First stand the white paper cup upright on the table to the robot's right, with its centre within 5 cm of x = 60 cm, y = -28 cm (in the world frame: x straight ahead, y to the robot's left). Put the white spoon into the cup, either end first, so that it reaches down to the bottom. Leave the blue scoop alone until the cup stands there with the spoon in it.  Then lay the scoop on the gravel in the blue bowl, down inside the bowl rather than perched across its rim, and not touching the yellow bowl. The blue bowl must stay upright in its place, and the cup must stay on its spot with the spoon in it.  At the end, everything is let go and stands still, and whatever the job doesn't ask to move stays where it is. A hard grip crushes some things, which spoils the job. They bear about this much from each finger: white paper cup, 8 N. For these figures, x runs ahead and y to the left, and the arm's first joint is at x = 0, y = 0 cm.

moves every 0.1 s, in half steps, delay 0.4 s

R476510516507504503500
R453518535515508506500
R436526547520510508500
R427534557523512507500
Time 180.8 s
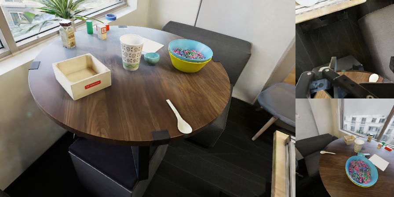C542 R585541320506597478426489433088e688483286

R426536561525514508500
R424536564527514509500
R444526553521512506500
R444526553521512506500
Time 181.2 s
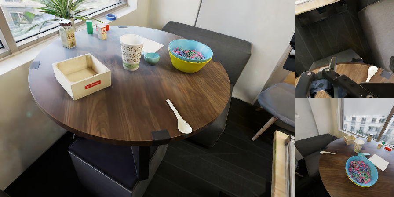C542 R577543325501599484425490435088e685482286

R440524558523514507500
R432528563527516509500
R445524551521512506500
R443526550521512506500
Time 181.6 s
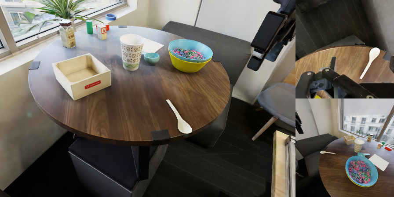C542 R567548332496600494422493438088e679480288

R436524556523512507500
R428526561525514508500
R441520550521512506500
R438520553520512508500
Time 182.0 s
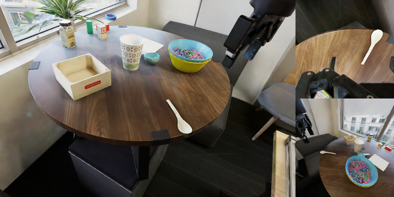C542 R557552340491599506419496442088e673478289

R432518557522512509500
R423520564524514510500
R436516552519512507500
R432516552519512507500
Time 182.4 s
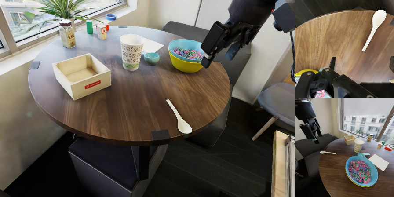C542 R548557346488598516416499446088e667477292

R426516556520512510500
R416518563523514512500
R430516551518510509500
R428518551518510509500
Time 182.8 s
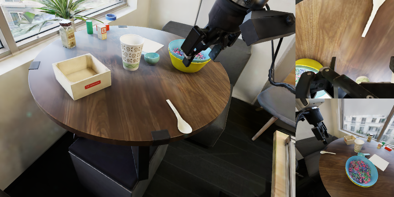C542 R539560353485595527413500450088e660477295

R424518556520512510500
R415518561523514512500
R428516551518510509500
R423518551517510511500
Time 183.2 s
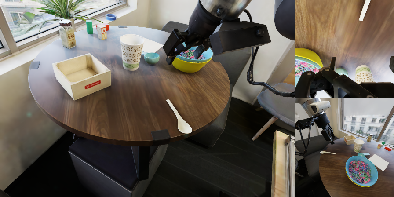C542 R531563359483592536411501454088e653477299

R419518556519512512500
R416516559521512513500
R424516549514510512500
R433516544513508510500
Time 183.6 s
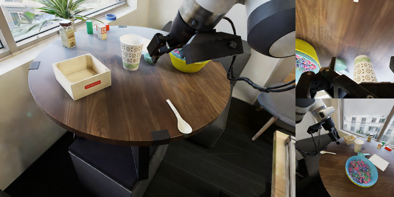C542 R523567366482587546409503459088e644478306

R440510541511508509500
R447506535511508509500
R455502527510508506500
R462500524509506504500
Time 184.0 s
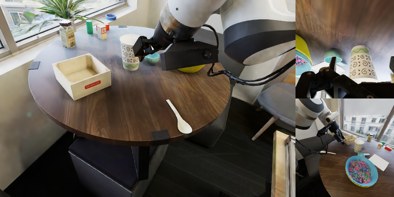C542 R513570373480581555407502463088e637481313

R470498520509506504500
R474498522507506503500
R478498521508506501500
R478498521508506501500
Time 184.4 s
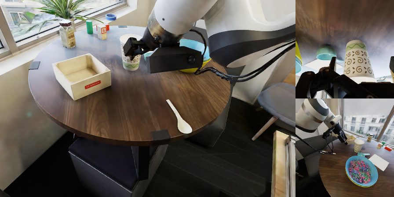C542 R507573377478578559406500466088e632483318

R478498521508506501500
R484496517507506503500
R490494515506504502500
R493492512506504500500
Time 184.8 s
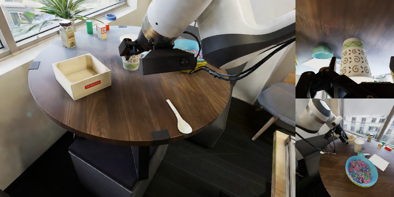C542 R505573378478577561406500467088e629484320

R496490511
R496490511
R496492511
R494494509
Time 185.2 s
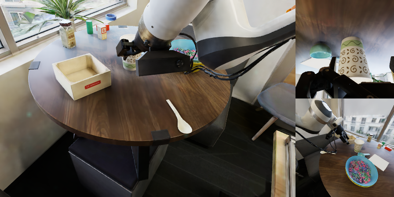C542 R503574379478576562405499467088e628485321

R496496505
hold
hold
hold
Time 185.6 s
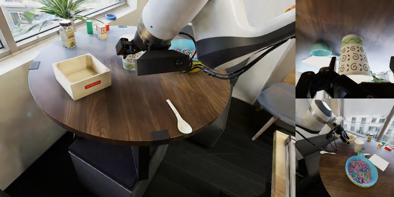C542 R503573380479574563405500469088e627486321

hold
hold
R498510525
R495520550
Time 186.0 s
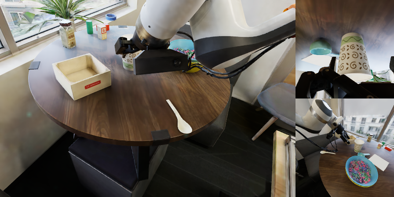C542 R502573380479574564405500469088e626486322

R488534573
R478544582
R475538561495496502500
R472538553495494502500
R469534550497494503500
R471530546497492503500
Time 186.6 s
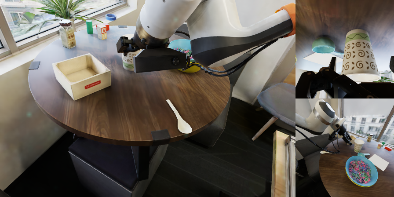C542 R503576389482573566404502471088e624488324

R471528544497492503500
R477518530497492503500
R483510517497492501500
R486502507497492501492
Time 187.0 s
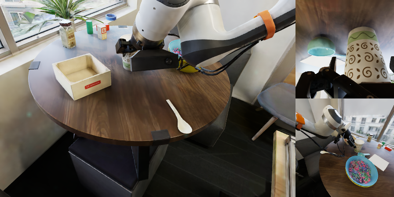C542 R500582398482574565404501472088e620492329

R488498502497492501492
R491496501497494501494
R492498499497494501500
R494500500497494501500
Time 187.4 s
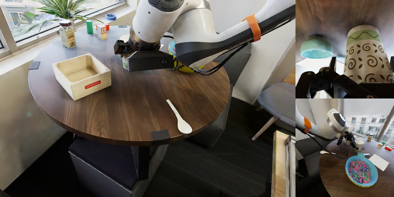C542 R499584401482574565404501472083e618494332

hold
hold
hold
R501502496
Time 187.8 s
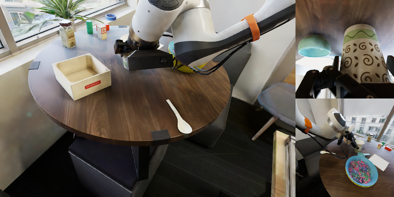C542 R498584401480574564405501470080e618494332

R502500494
R501484496
R503470497
R504444500
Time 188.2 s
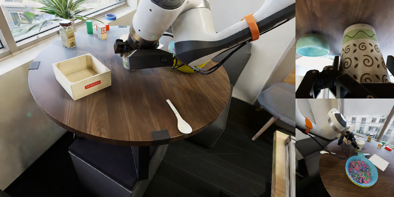C542 R498584401479574564405500468080e618495332

R507424499
R511416500
R516416498
R519442497501504496500
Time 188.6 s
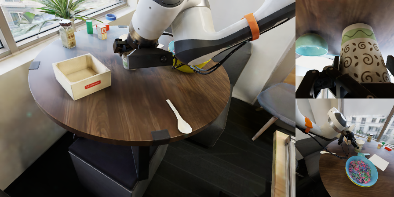C542 R497582401478575563405499468080e619494332

R519466497501506496500
R519486497501506496500
R518494499500506496500
R518496499500504496500
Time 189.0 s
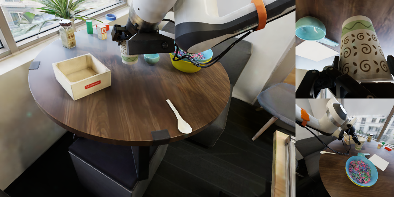C542 R495571401476574562406498467080e621492331

R518494499501504496500
R514494497
R512492496
R509494495
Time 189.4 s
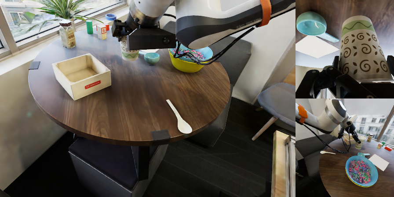C542 R496570401477574563406498467080e621491330

R506498496
R506502496
R503504497
R503504497
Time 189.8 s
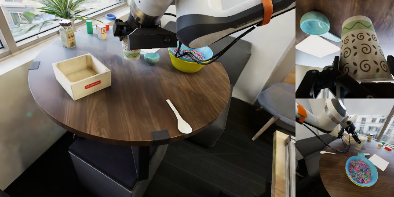C542 R497569401478574563405499468080e622491330

hold
hold
hold
hold
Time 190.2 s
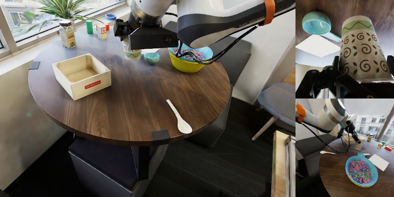C542 R498569401479574563405500468080e622491329

hold
hold
hold
hold
R501468503500504500500
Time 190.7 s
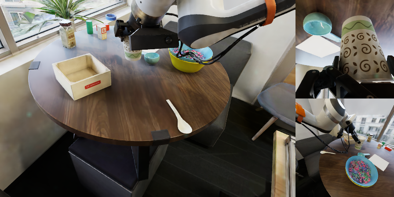C542 R498569401479574564405500468080e622491329

R504436506500506500500
R531404525500512500500
R554384541501516498500
R573410555501514496500
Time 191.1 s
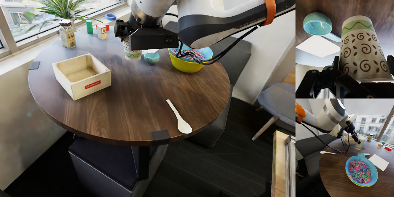C542 R498568401479574564405499470080e623490328

R579444560500512496500
R583478561500510496500
R566500546499506493500
R565508541498504495500
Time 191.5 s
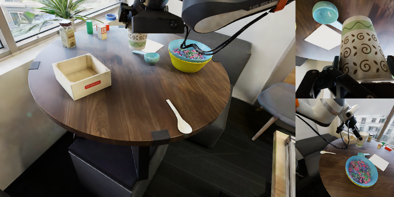C542 R506553406483574565403498478080e627487325

R565506541500502496500
R574504547499502497500
R560502539
R563500541501502498500
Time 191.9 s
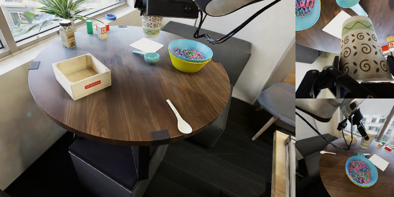C542 R515551413488574566401499484080e632484324

R565500541501502498500
R572502546501502498500
R556502538
R560502539498500499500
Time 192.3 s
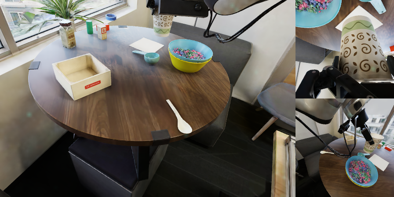C542 R527551421492574566401499489080e636483323

R562502540498502499500
R569502547499502497500
R555500540
R555502540501500498500
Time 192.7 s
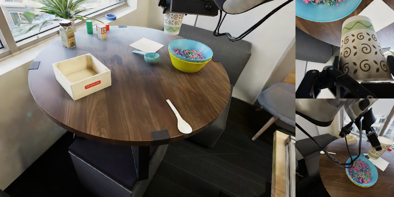C542 R536551427494574567400499492080e639481322

R559502541501500498500
R567502548501502498500
R553502539
R554508541501500498500
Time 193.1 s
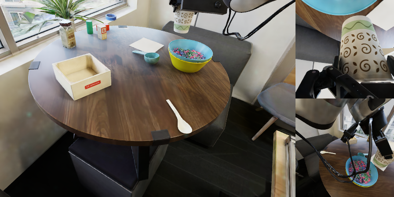C542 R547551434498574567400499497080e642481321

R556516542498502499500
R563520547499502497500
R547518538
R532540528501500498500
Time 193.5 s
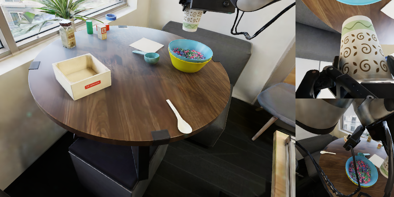C542 R558552441501574567400499502080e644480321

R517564517501500498500
R510584517501502498500
R501572518
R496574520503500499500
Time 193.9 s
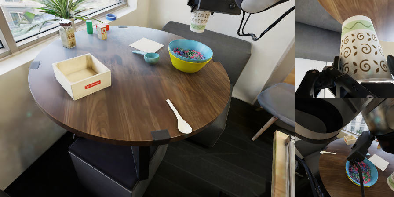C542 R566554447503575566400499506080e645480322

R492570520
R489568517504500500500
R489562517
R485542516
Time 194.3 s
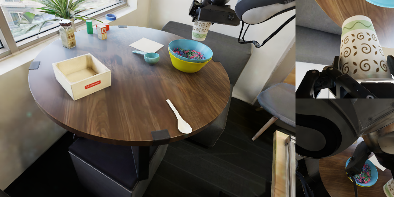C542 R569566447506576565400500509080e644481325

R485536516
R485530516503494499500
R486530514503494499500
R486530514503494499500
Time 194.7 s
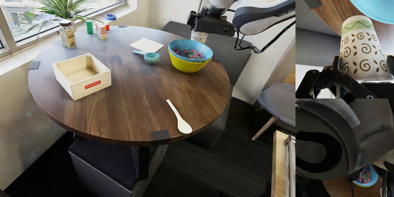C542 R570574447507575565401499511080e642482328

R484530513503494497500
R484528513505494498500
R484528513504496500500
R485526511
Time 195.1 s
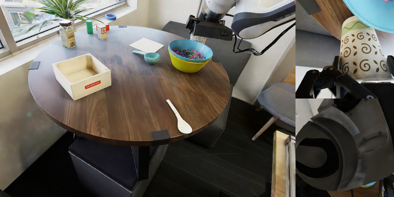C542 R570577447507576565401499511080e642483329

R485520511503494499500
R485516511503494499500
R483512510503494499500
R483510510503494499500
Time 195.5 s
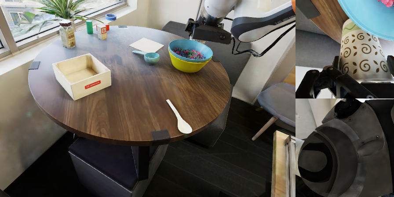C542 R570580448507575566401499512080e641483330

R483510510503494499500
R485510511503494499500
R487508512
R489506511
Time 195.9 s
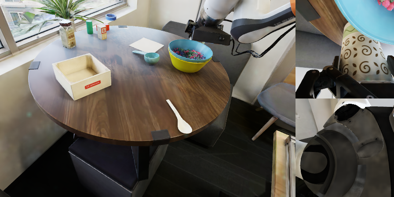C542 R570580447507575565401499512080e641484331

R491500511
R494496510
R495496507
R499496504
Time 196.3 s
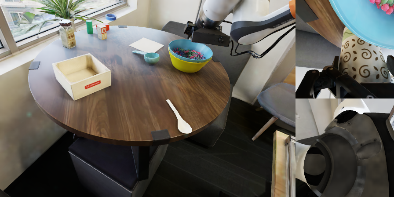C542 R569582448506575566400500509080e640484331

hold
hold
hold
hold
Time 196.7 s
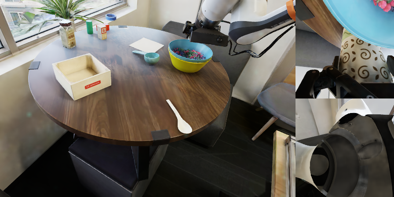C542 R568582449506574567400499509080e640485332

R503500499501500498508
R503500499501500498508
R503500499500500500506
hold
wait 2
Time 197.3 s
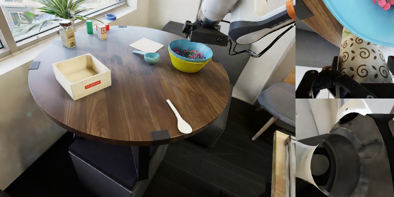C542 R568581449506574567400500509088e640485332

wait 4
R498488478
R498476458
R497464438
R503454424
R506450410497502497500
R508450400495502496500
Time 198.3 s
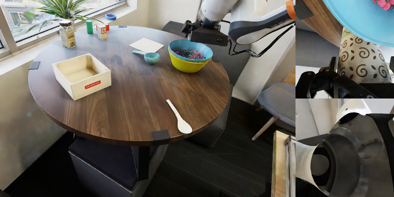C542 R567581448505574567400499508088e640484331

R501460390487500495500
R496472386481496494500
R493482394479494494500
R488490396477492493500
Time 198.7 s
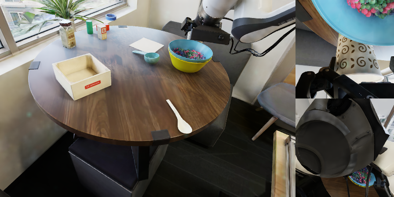C542 R564575439504574567400498508088e642482325

R485496397473490493500
R480498395471488493500
R489498420477490493500
R487500419476490495500
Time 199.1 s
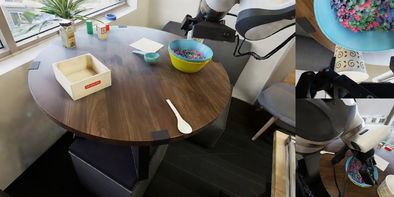C542 R560571425503579561400499506088e645479318

R485502414474488494500
R479502403472488495500
R484498422478490495500
R482498422478490495460
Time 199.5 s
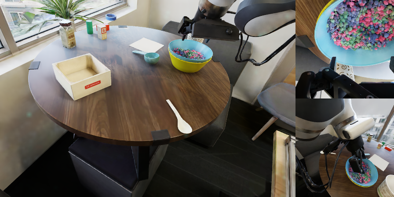C542 R555572412501586550400502500088e646478314

R480502416474488494460
R473504407470486494460
R478500426476488495460
R474500425475488497470
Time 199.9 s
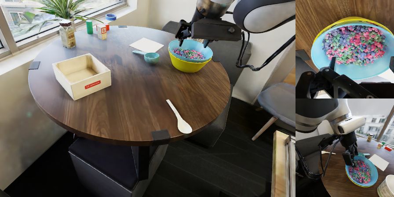C542 R551573401500591541400503495080e646478312

R471504422474488496479
R466508409469488496489
R471506428475490497500
R466510428475488497500
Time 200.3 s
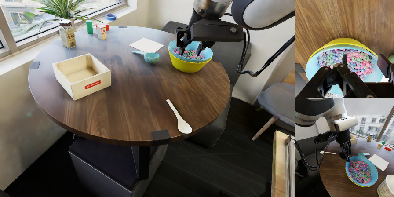C542 R548574391500595532400503491045e646478311

R464516423474488496500
R458522412469486496500
R466516430474488496500
R464518429474488496500
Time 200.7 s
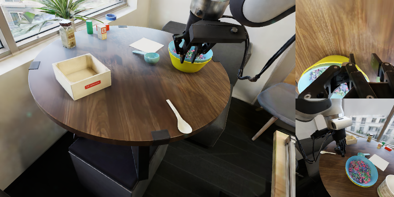C542 R544576380500597522401503486034e645478311

R464516429472488495500
R461516426471488497500
R462514429473488498500
R471508449479490498500
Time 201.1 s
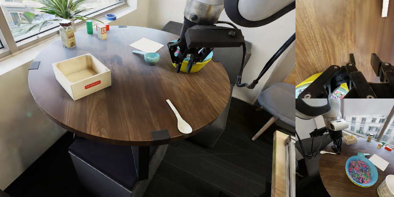C542 R540579369501599511402503481034e642479312

R477506456482492497500
R480504459484492498500
R480504459484492498500
R481502462484492498500
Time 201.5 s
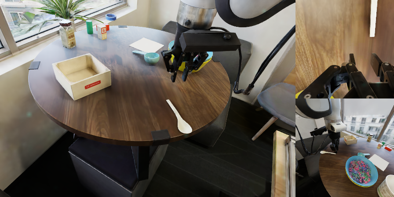C542 R536582361501600502403502477034e640480313

R482502465486494498500
R483500467486494498500
R483500467486494498500
R483500467486494498500
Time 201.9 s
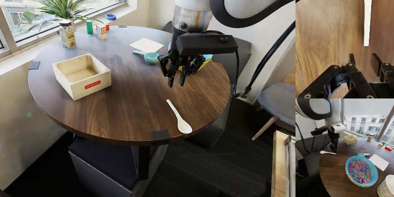C542 R534584357502600497403501475034e638480314

R486498471487494499500
R488498476489494500500
R490496481489496500500
R491494484492496499500
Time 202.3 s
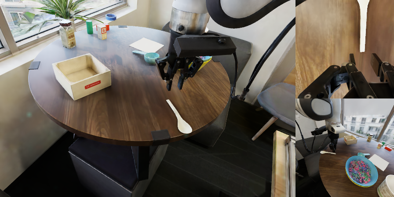C542 R533584355502600495404501474034e637481315

R491494484492496499500
R493494484492496499500
R493496486494498500500
R496498494
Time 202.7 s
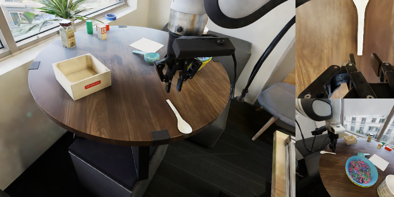C542 R532585353502600493404501473034e636481315

hold
hold
hold
hold
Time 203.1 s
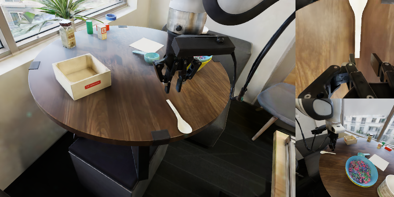C542 R531584351503600491404500472034e636481316

hold
hold
R506528496500498500500
R509558493500496500500
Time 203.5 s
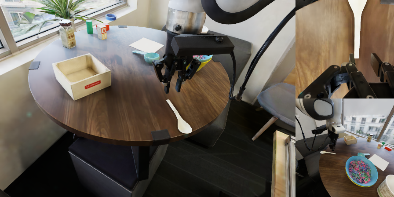C542 R531584352503599490404500472034e635481316

R509556495
R505560498
R502554501
R501542503
R503532503505500504500
R502522505505500504500
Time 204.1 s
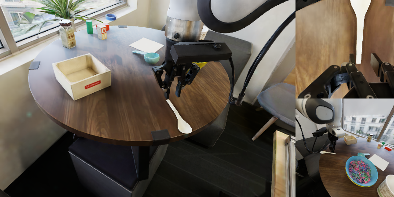C542 R532590350505599488405501470034e634482317

R502516505505500504500
R502512505505498504500
R502510505505498504500
R502510505505498504500
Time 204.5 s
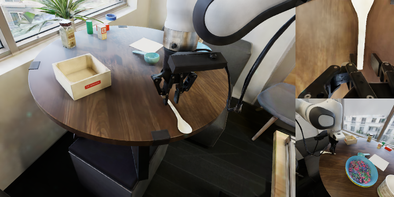C542 R532595350505599488404501470034e632483318

R502508505505500504500
R502508505505500504466
R505508504505500504466
R506504502504500501470
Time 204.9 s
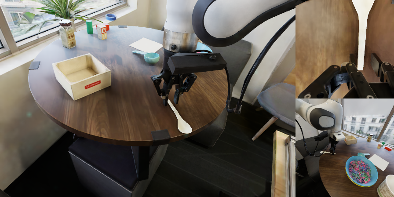C542 R532596350505599488405501470034e632483319

R508500501504500501479
R508500501503500499490
R508500501503500499491
R508500501503500499491
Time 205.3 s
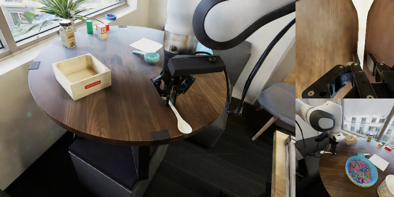C542 R531597351503599489405499470010e632483319

R508500501503500499491
R508500501
R506500502
hold
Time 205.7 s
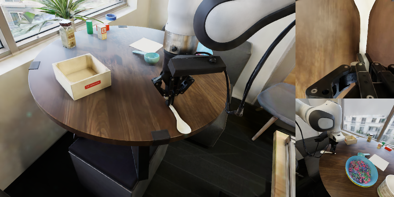C542 R531597351502599489405499470009e632483318

hold
R499488502
R499476502
R497450501
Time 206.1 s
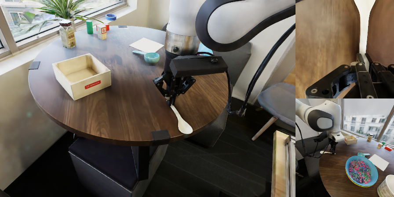C542 R533597351503599490405500470009e633482318

R498426499
R499412497
R497404497
R495428496
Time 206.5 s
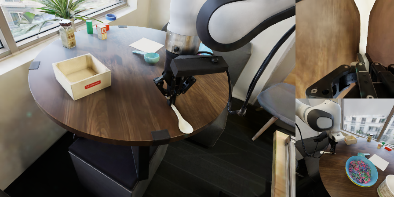C542 R533594351502600491405499470009e634482317

R496452494
R494476493493502497491
R492486493493502497491
R492488493493502497491
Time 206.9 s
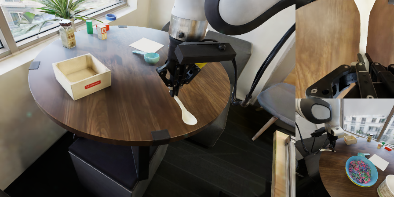C542 R533585352502600493405500469009e637481314

R490488492493502497491
R488488493494502500491
R487492495494502500491
R491498496
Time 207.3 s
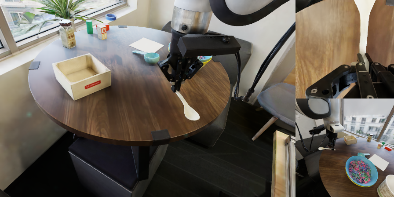C542 R534583352502600493405500469009e638480314

R493504497
R496504500
hold
hold
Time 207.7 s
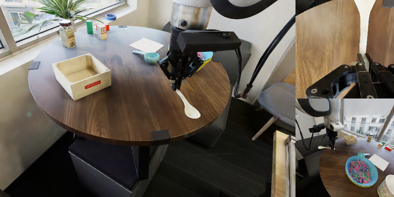C542 R533581351503600491405500470009e638480314

hold
hold
hold
hold
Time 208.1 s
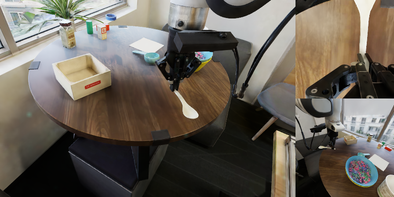C542 R532582351503599490405500470009e637481315

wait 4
R512486524508502501491
R520472551519506501491
R528464570525508502491
R533458584530510501491
R536458588532510500491
R536458588534510501491
R529472568528508500491
R527472567527508502491
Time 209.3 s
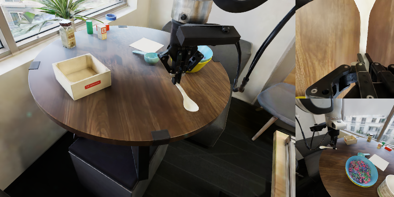C542 R534577359502600497404501474008e639480314

R527472571530508501491
R531468584532508502491
R522476567527506502491
R522474569527506502491
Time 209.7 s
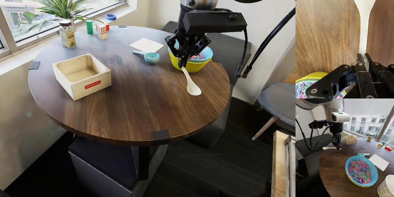C542 R539570370503600509402505479008e642479312

R522472574531506504491
R525466583533506505491
R521474567526504504491
R522474567527506502491
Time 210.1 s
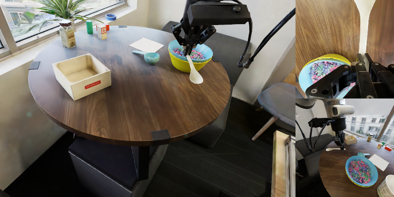C542 R543565382504597522401508486008e645478311

R523470572529506503491
R524466581533506503491
R517474565526504504491
R517472565527504502491
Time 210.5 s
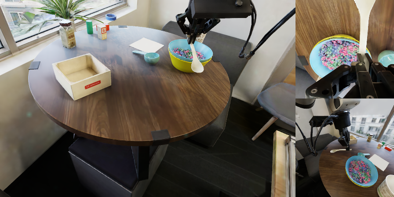C542 R547560391505595532401509491008e646478311

R517470569529504503491
R519464581533504503491
R512472565526502504491
R514470566526502504491
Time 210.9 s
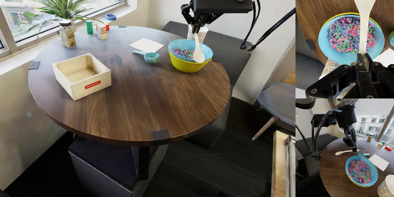C542 R551555401507590543400509497008e647478310

R515466571527504502491
R517460580532504502491
R508468566525502502491
R505468569525502502491
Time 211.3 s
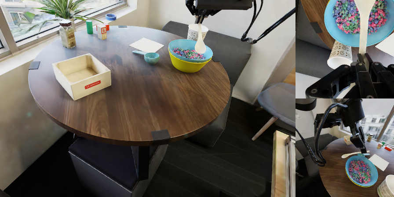C542 R556549413509583555400509504008e648478311

R505466573527502502491
R507462585531502504491
R499474571525500503491
R498478575525500502491
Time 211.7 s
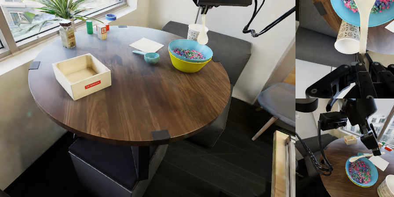C542 R560543422513576564401508510008e648478311

R498480581525502502491
R500476591530502501491
R494486575523500501491
R496494580523500501491
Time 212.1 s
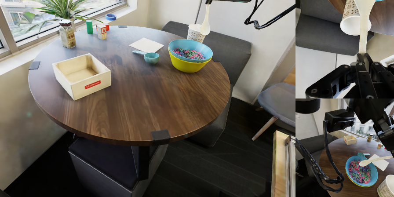C542 R564537431515568572401506515008e648478312

R495502587525500502491
R500504597528500500491
R492510579522498500491
R485540563517496500491
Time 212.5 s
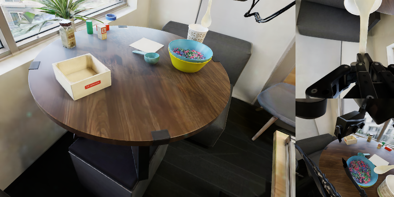C542 R569533442519559579402504521008e647478315

R481566548514496502491
R478564534511494500491
R475582520506492500491
R475592509503490499491
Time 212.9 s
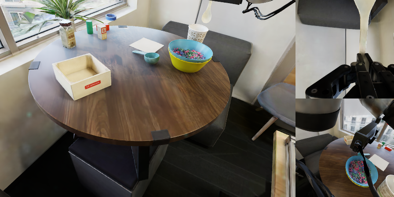C542 R573534453523549584403501526008e644480320

R476576501502488501492
R477580497500488500491
R479576494500488500492
R480576492501488498491
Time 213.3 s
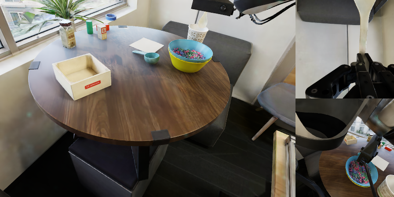C542 R572542457525546586404500528008e642481324

R480564492501488498491
R480558492498490499491
R478552491498490499491
R478548491498488499491
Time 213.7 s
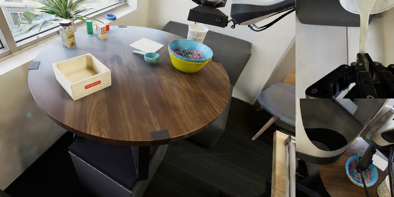C542 R572551457524545586404500527008e640482326

R478546491500488500491
R478544491500488500491
R480544492500488500491
R480542492498488499491
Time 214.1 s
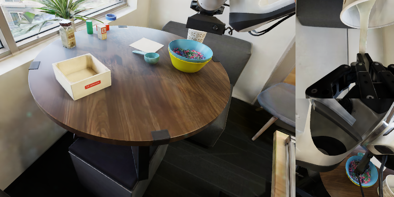C542 R572557457525545586404500528008e639483328

R480542492498488499492
R480536492499488497491
R480530492499488497491
R480526492498488499491
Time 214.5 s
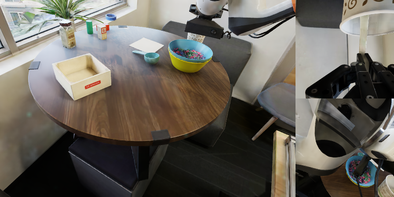C542 R572559456524545586404499528008e638484329

R480524492498490499491
R480524492498490499491
R480524492498488499491
R483520493498490499491
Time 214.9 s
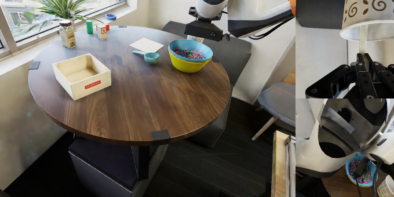C542 R572561456524545586404500527008e638484329

R491514496500494500491
R496506499
hold
hold
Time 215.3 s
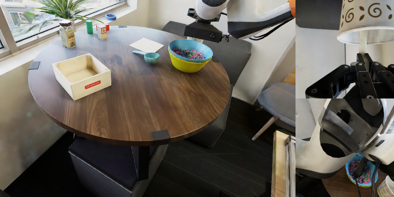C542 R570563456521546586403500524008e637484329

hold
hold
R500498500500500500519
R500498500500500500519
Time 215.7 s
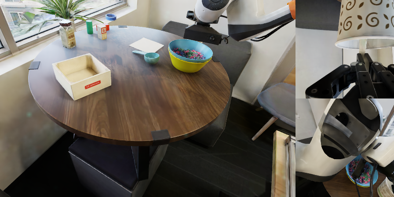C542 R569564455520546587403500523008e637484330

R500498500500500500519
R500498500500500500510
hold
hold
hold
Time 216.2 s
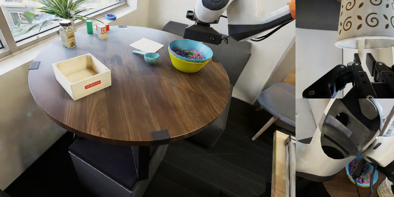C542 R569564455520546587403500523027e637484329

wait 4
R495474485
R493448469
R469442453489492496520
R453446440478486491520
R458464449478486491517
R447482455471480491507
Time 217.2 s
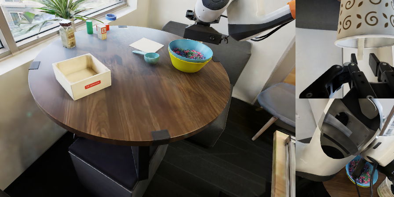C542 R568562455519545587402499522028e638484328

R438500462466476488500
R427508462461472489500
R418508463460470488500
R414512463458468487500
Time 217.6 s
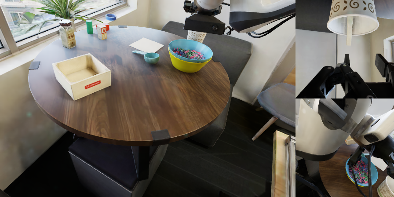C542 R561554446513554583401504513048e640482324

R410520466458466487500
R409530470458466487500
R410538472458466487500
R414548474456466487500
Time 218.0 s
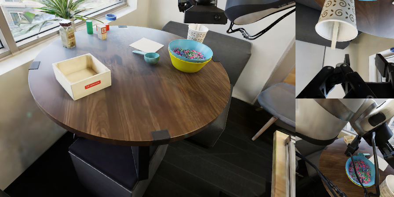C542 R550554439505568573401511497048e639482324

R417552475457468485500
R422558475455468484500
R422562475454468486500
R424568474454468486500
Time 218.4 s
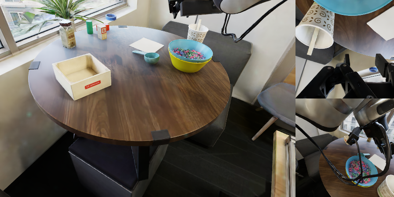C542 R539557434498580561403513479048e636484327

R424570474454468486500
R423572471451466487500
R423570471451468487500
R441554481462476493500
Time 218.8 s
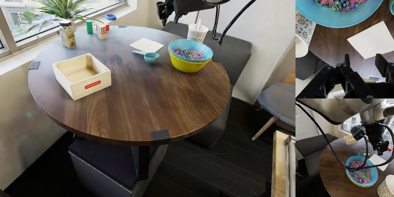C542 R529564429495590544409514462048e630489333

R444548484465478495500
R452542481467480495500
R455538478468480494500
R459532479470484494500
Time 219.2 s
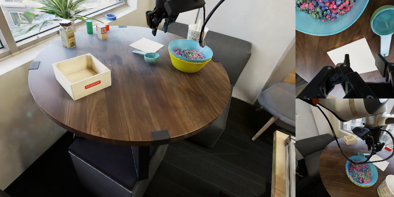C542 R520574425497597525417511445048e622498342

R463530481474486496500
R466526482475488498500
R471524482477488499500
R473522481479490498500
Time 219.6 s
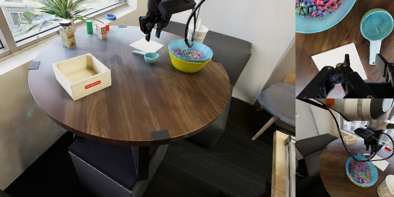C542 R516578424498599515422508438048e617504347

R475520481479490498500
R476520480479490498500
R478518480481490499500
R483514484485494500500
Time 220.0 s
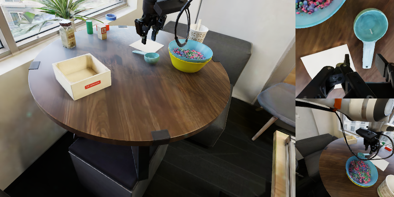C542 R513581423499600509425505434048e613511350

R487512484487496501500
R491508484487496501500
R494506483487496501500
R496506483487496499500
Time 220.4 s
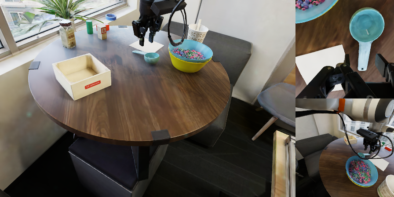C542 R510583422500600505427504432048e610515351

R496506483489498500500
R496506488491498501500
R497506492493498501500
R499504497
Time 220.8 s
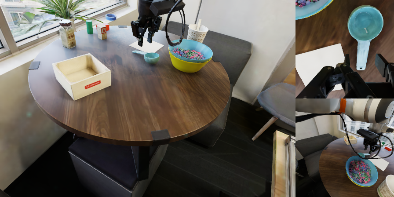C542 R510583421500600503427502431048e609517352

hold
hold
hold
hold
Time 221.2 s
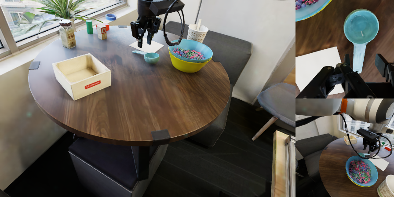C542 R509584420500600499428500430048e608519352

hold
hold
R502528501
R501558503501498498500
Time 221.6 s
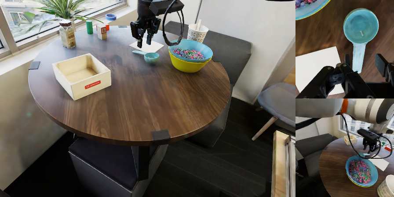C542 R509584420500600499428499430048e608520353

R501558503
R499560504
R500552506
R501538507
R503528508506500502500
R503520508506500502500
R503516508506500502500
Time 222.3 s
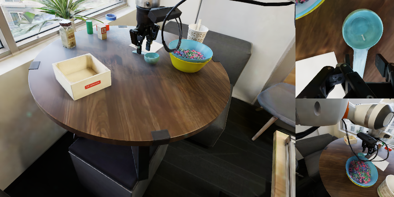C542 R509593419501600497429499430048e607522353

R504510506
R505508504
R505506504
R505504504
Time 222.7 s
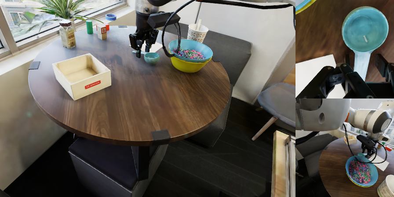C542 R508595420500600497429498430048e607522354

R505504504506500500460
R508502501504500500460
R509502499503500497460
R510500497501500496465
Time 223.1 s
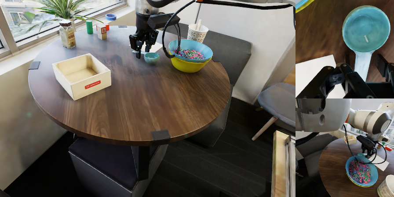C542 R508596420499600498429498430046e608522354

R507500499501500496475
R503502499501500498477
R501502498501500498477
R498502499501500498477
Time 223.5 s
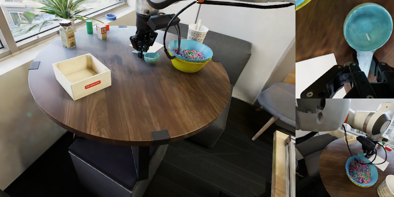C542 R509596421499600499429499430023e608521354

hold
hold
hold
hold
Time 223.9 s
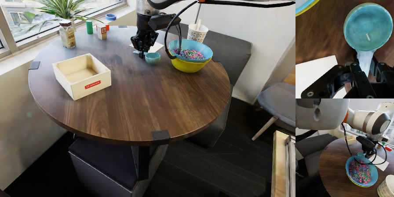C542 R509596420500600499429500430023e609520353

R497490501
R497478501
R499440502
R499404502
R501384503
R499380502
R497418501
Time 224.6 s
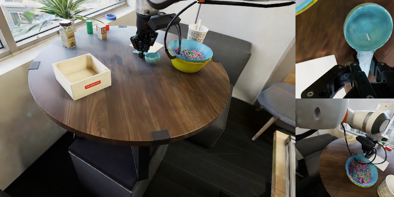C542 R509593420500600500429500429023e608520353

R497456501e489516500
R497490503e492516503
R496504505
R496508505
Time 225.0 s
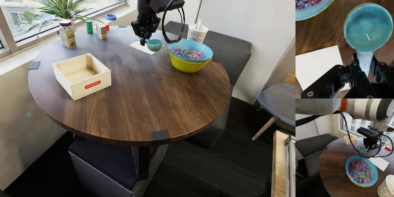C542 R509578420501600501428502430023e607519351

R495506502495498502490e495514507
R493502501496498505490e498510506
R493496501
R496492500
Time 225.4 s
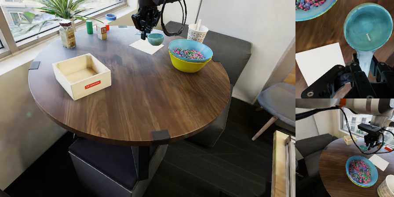C542 R510576420502600501428502430023e606520351

R497490501
R500494500
hold
hold
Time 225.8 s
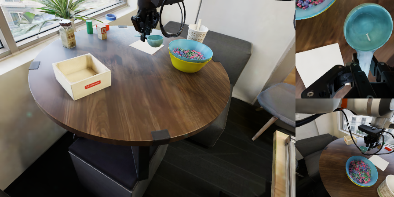C542 R509577421501600500429501430023e605522351

hold
hold
hold
hold
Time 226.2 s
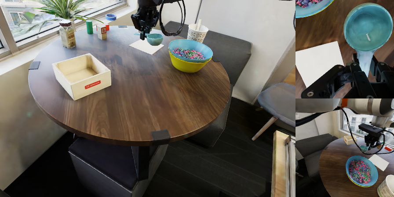C542 R509576421500600500429500430023e606522351

hold
hold
hold
hold
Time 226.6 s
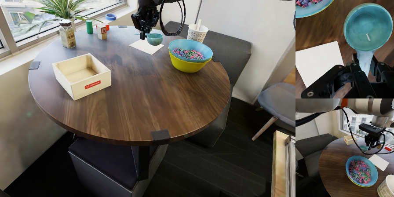C542 R509576421499600499429499430023e606522352

hold
hold
hold
R523476496
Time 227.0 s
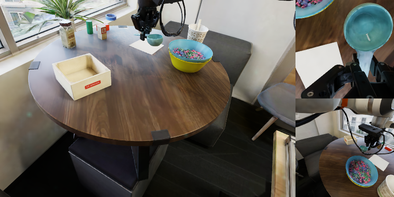C542 R509577420500600499429499430023e606521352

R545456495504500501490
R574452489
R595456482504500501490
R609468475504500501490
R590484476
R593496473
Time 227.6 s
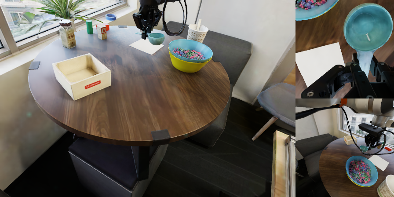C542 R512573421499600500429499430023e611515351

R593502473504498501490
R597504472
R582500479
R584498480505500504490
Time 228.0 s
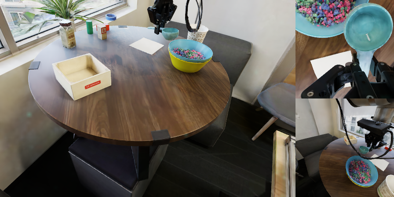C542 R525568419498600501428499430023e622501346

R584496478506500507490
R591498478506498507490
R571496483507498505490
R553514487505498504490
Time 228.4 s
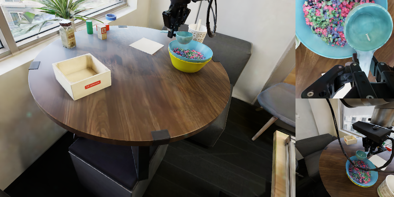C542 R538570417498600502429500430023e631491340

R532528489505498504490
R522538494504498506490
R513534499504498506490
R505526504502500505490
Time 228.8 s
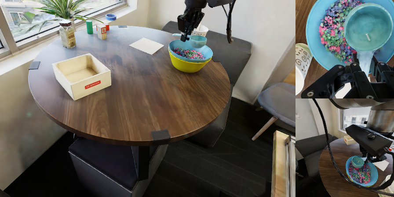C542 R550571415498600503428500430023e638485333

R497516507502500505490
R490510509502498505490
R487506510502498505490
R487506510502498505490
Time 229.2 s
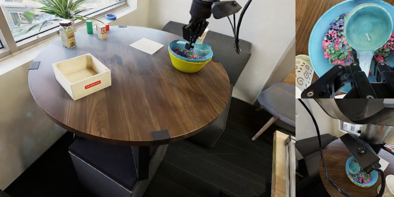C542 R554579413498600504429501430023e640484330

R487510510
R490514509
R491516507
R491512507
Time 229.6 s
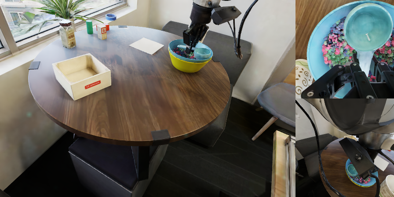C542 R554582413497600504428501430023e640484330

R488508508
R488504508
R487502510
R487502510
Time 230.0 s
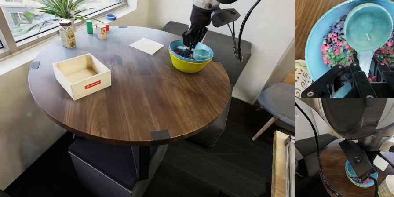C542 R554583413496600504428501430023e640484330

R487502510
R487502510
R488500508
R488496508
R489494506
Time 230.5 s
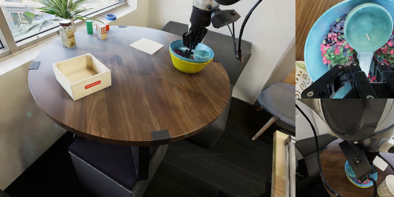C542 R554584413496600504429500430023e640484330

R490492504
R490492503
R495494502
hold
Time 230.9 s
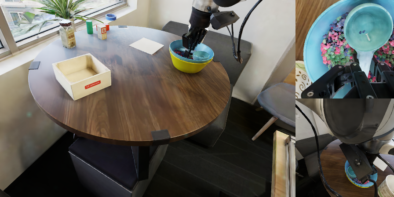C542 R554585413496600504429500430023e640484331

hold
hold
hold
R503500499500500500524
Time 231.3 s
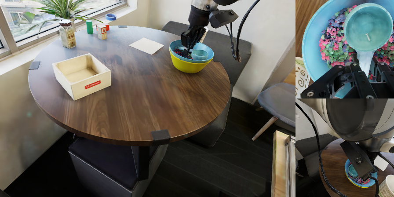C542 R552584414495600505429500430023e639484331

R503500499500500500524
R503500499500500500523
R501500498500500500515
R501500498500500500506
hold
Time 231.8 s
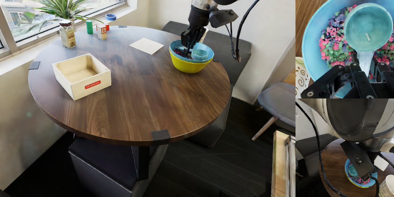C542 R552584414495600505429500430031e639484331

hold
hold
hold
hold
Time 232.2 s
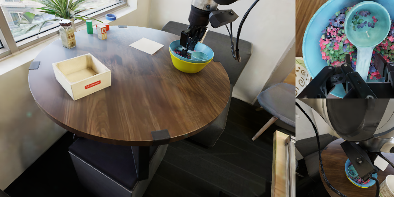C542 R552583414495600505429500430046e640484331

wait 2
R501472498
R501442498
R503402499
R503370497
R506366496
R506376496
R506420496
R503460497
R503488499
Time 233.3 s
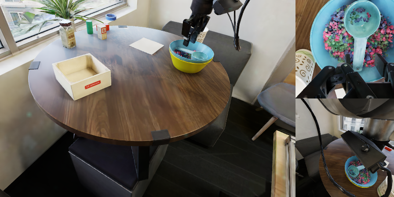C542 R552566414494600505429499430046e641483328

hold
hold
hold
hold
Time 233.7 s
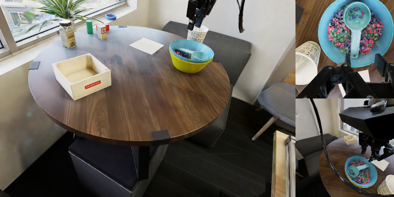C542 R552559414494600505429500429046e642482326

hold
hold
hold
hold
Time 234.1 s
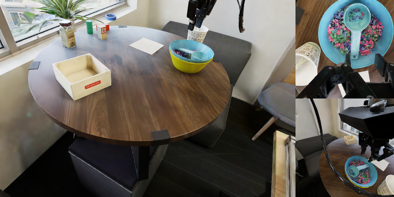C542 R553559413495600505429500429046e642482326

hold
hold
hold
hold
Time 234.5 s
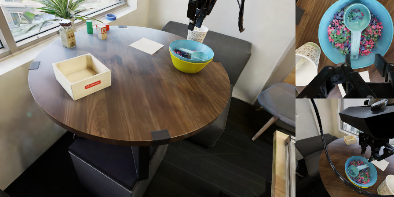C542 R552559414495600505429500429046e642482326

hold
hold
hold
hold
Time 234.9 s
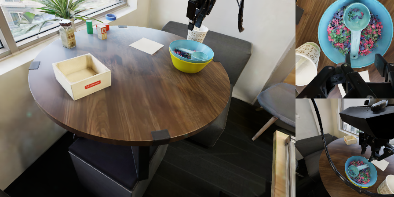C542 R552559414495600505429499429046e642482326

hold
hold
hold
hold
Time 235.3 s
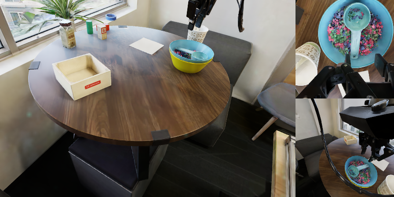C542 R552559414495600505429499429046e642482326

hold
hold
hold
hold
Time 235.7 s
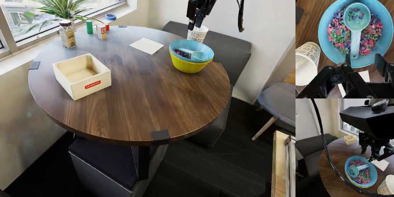C542 R552559414495600505429499429046e642482326

done
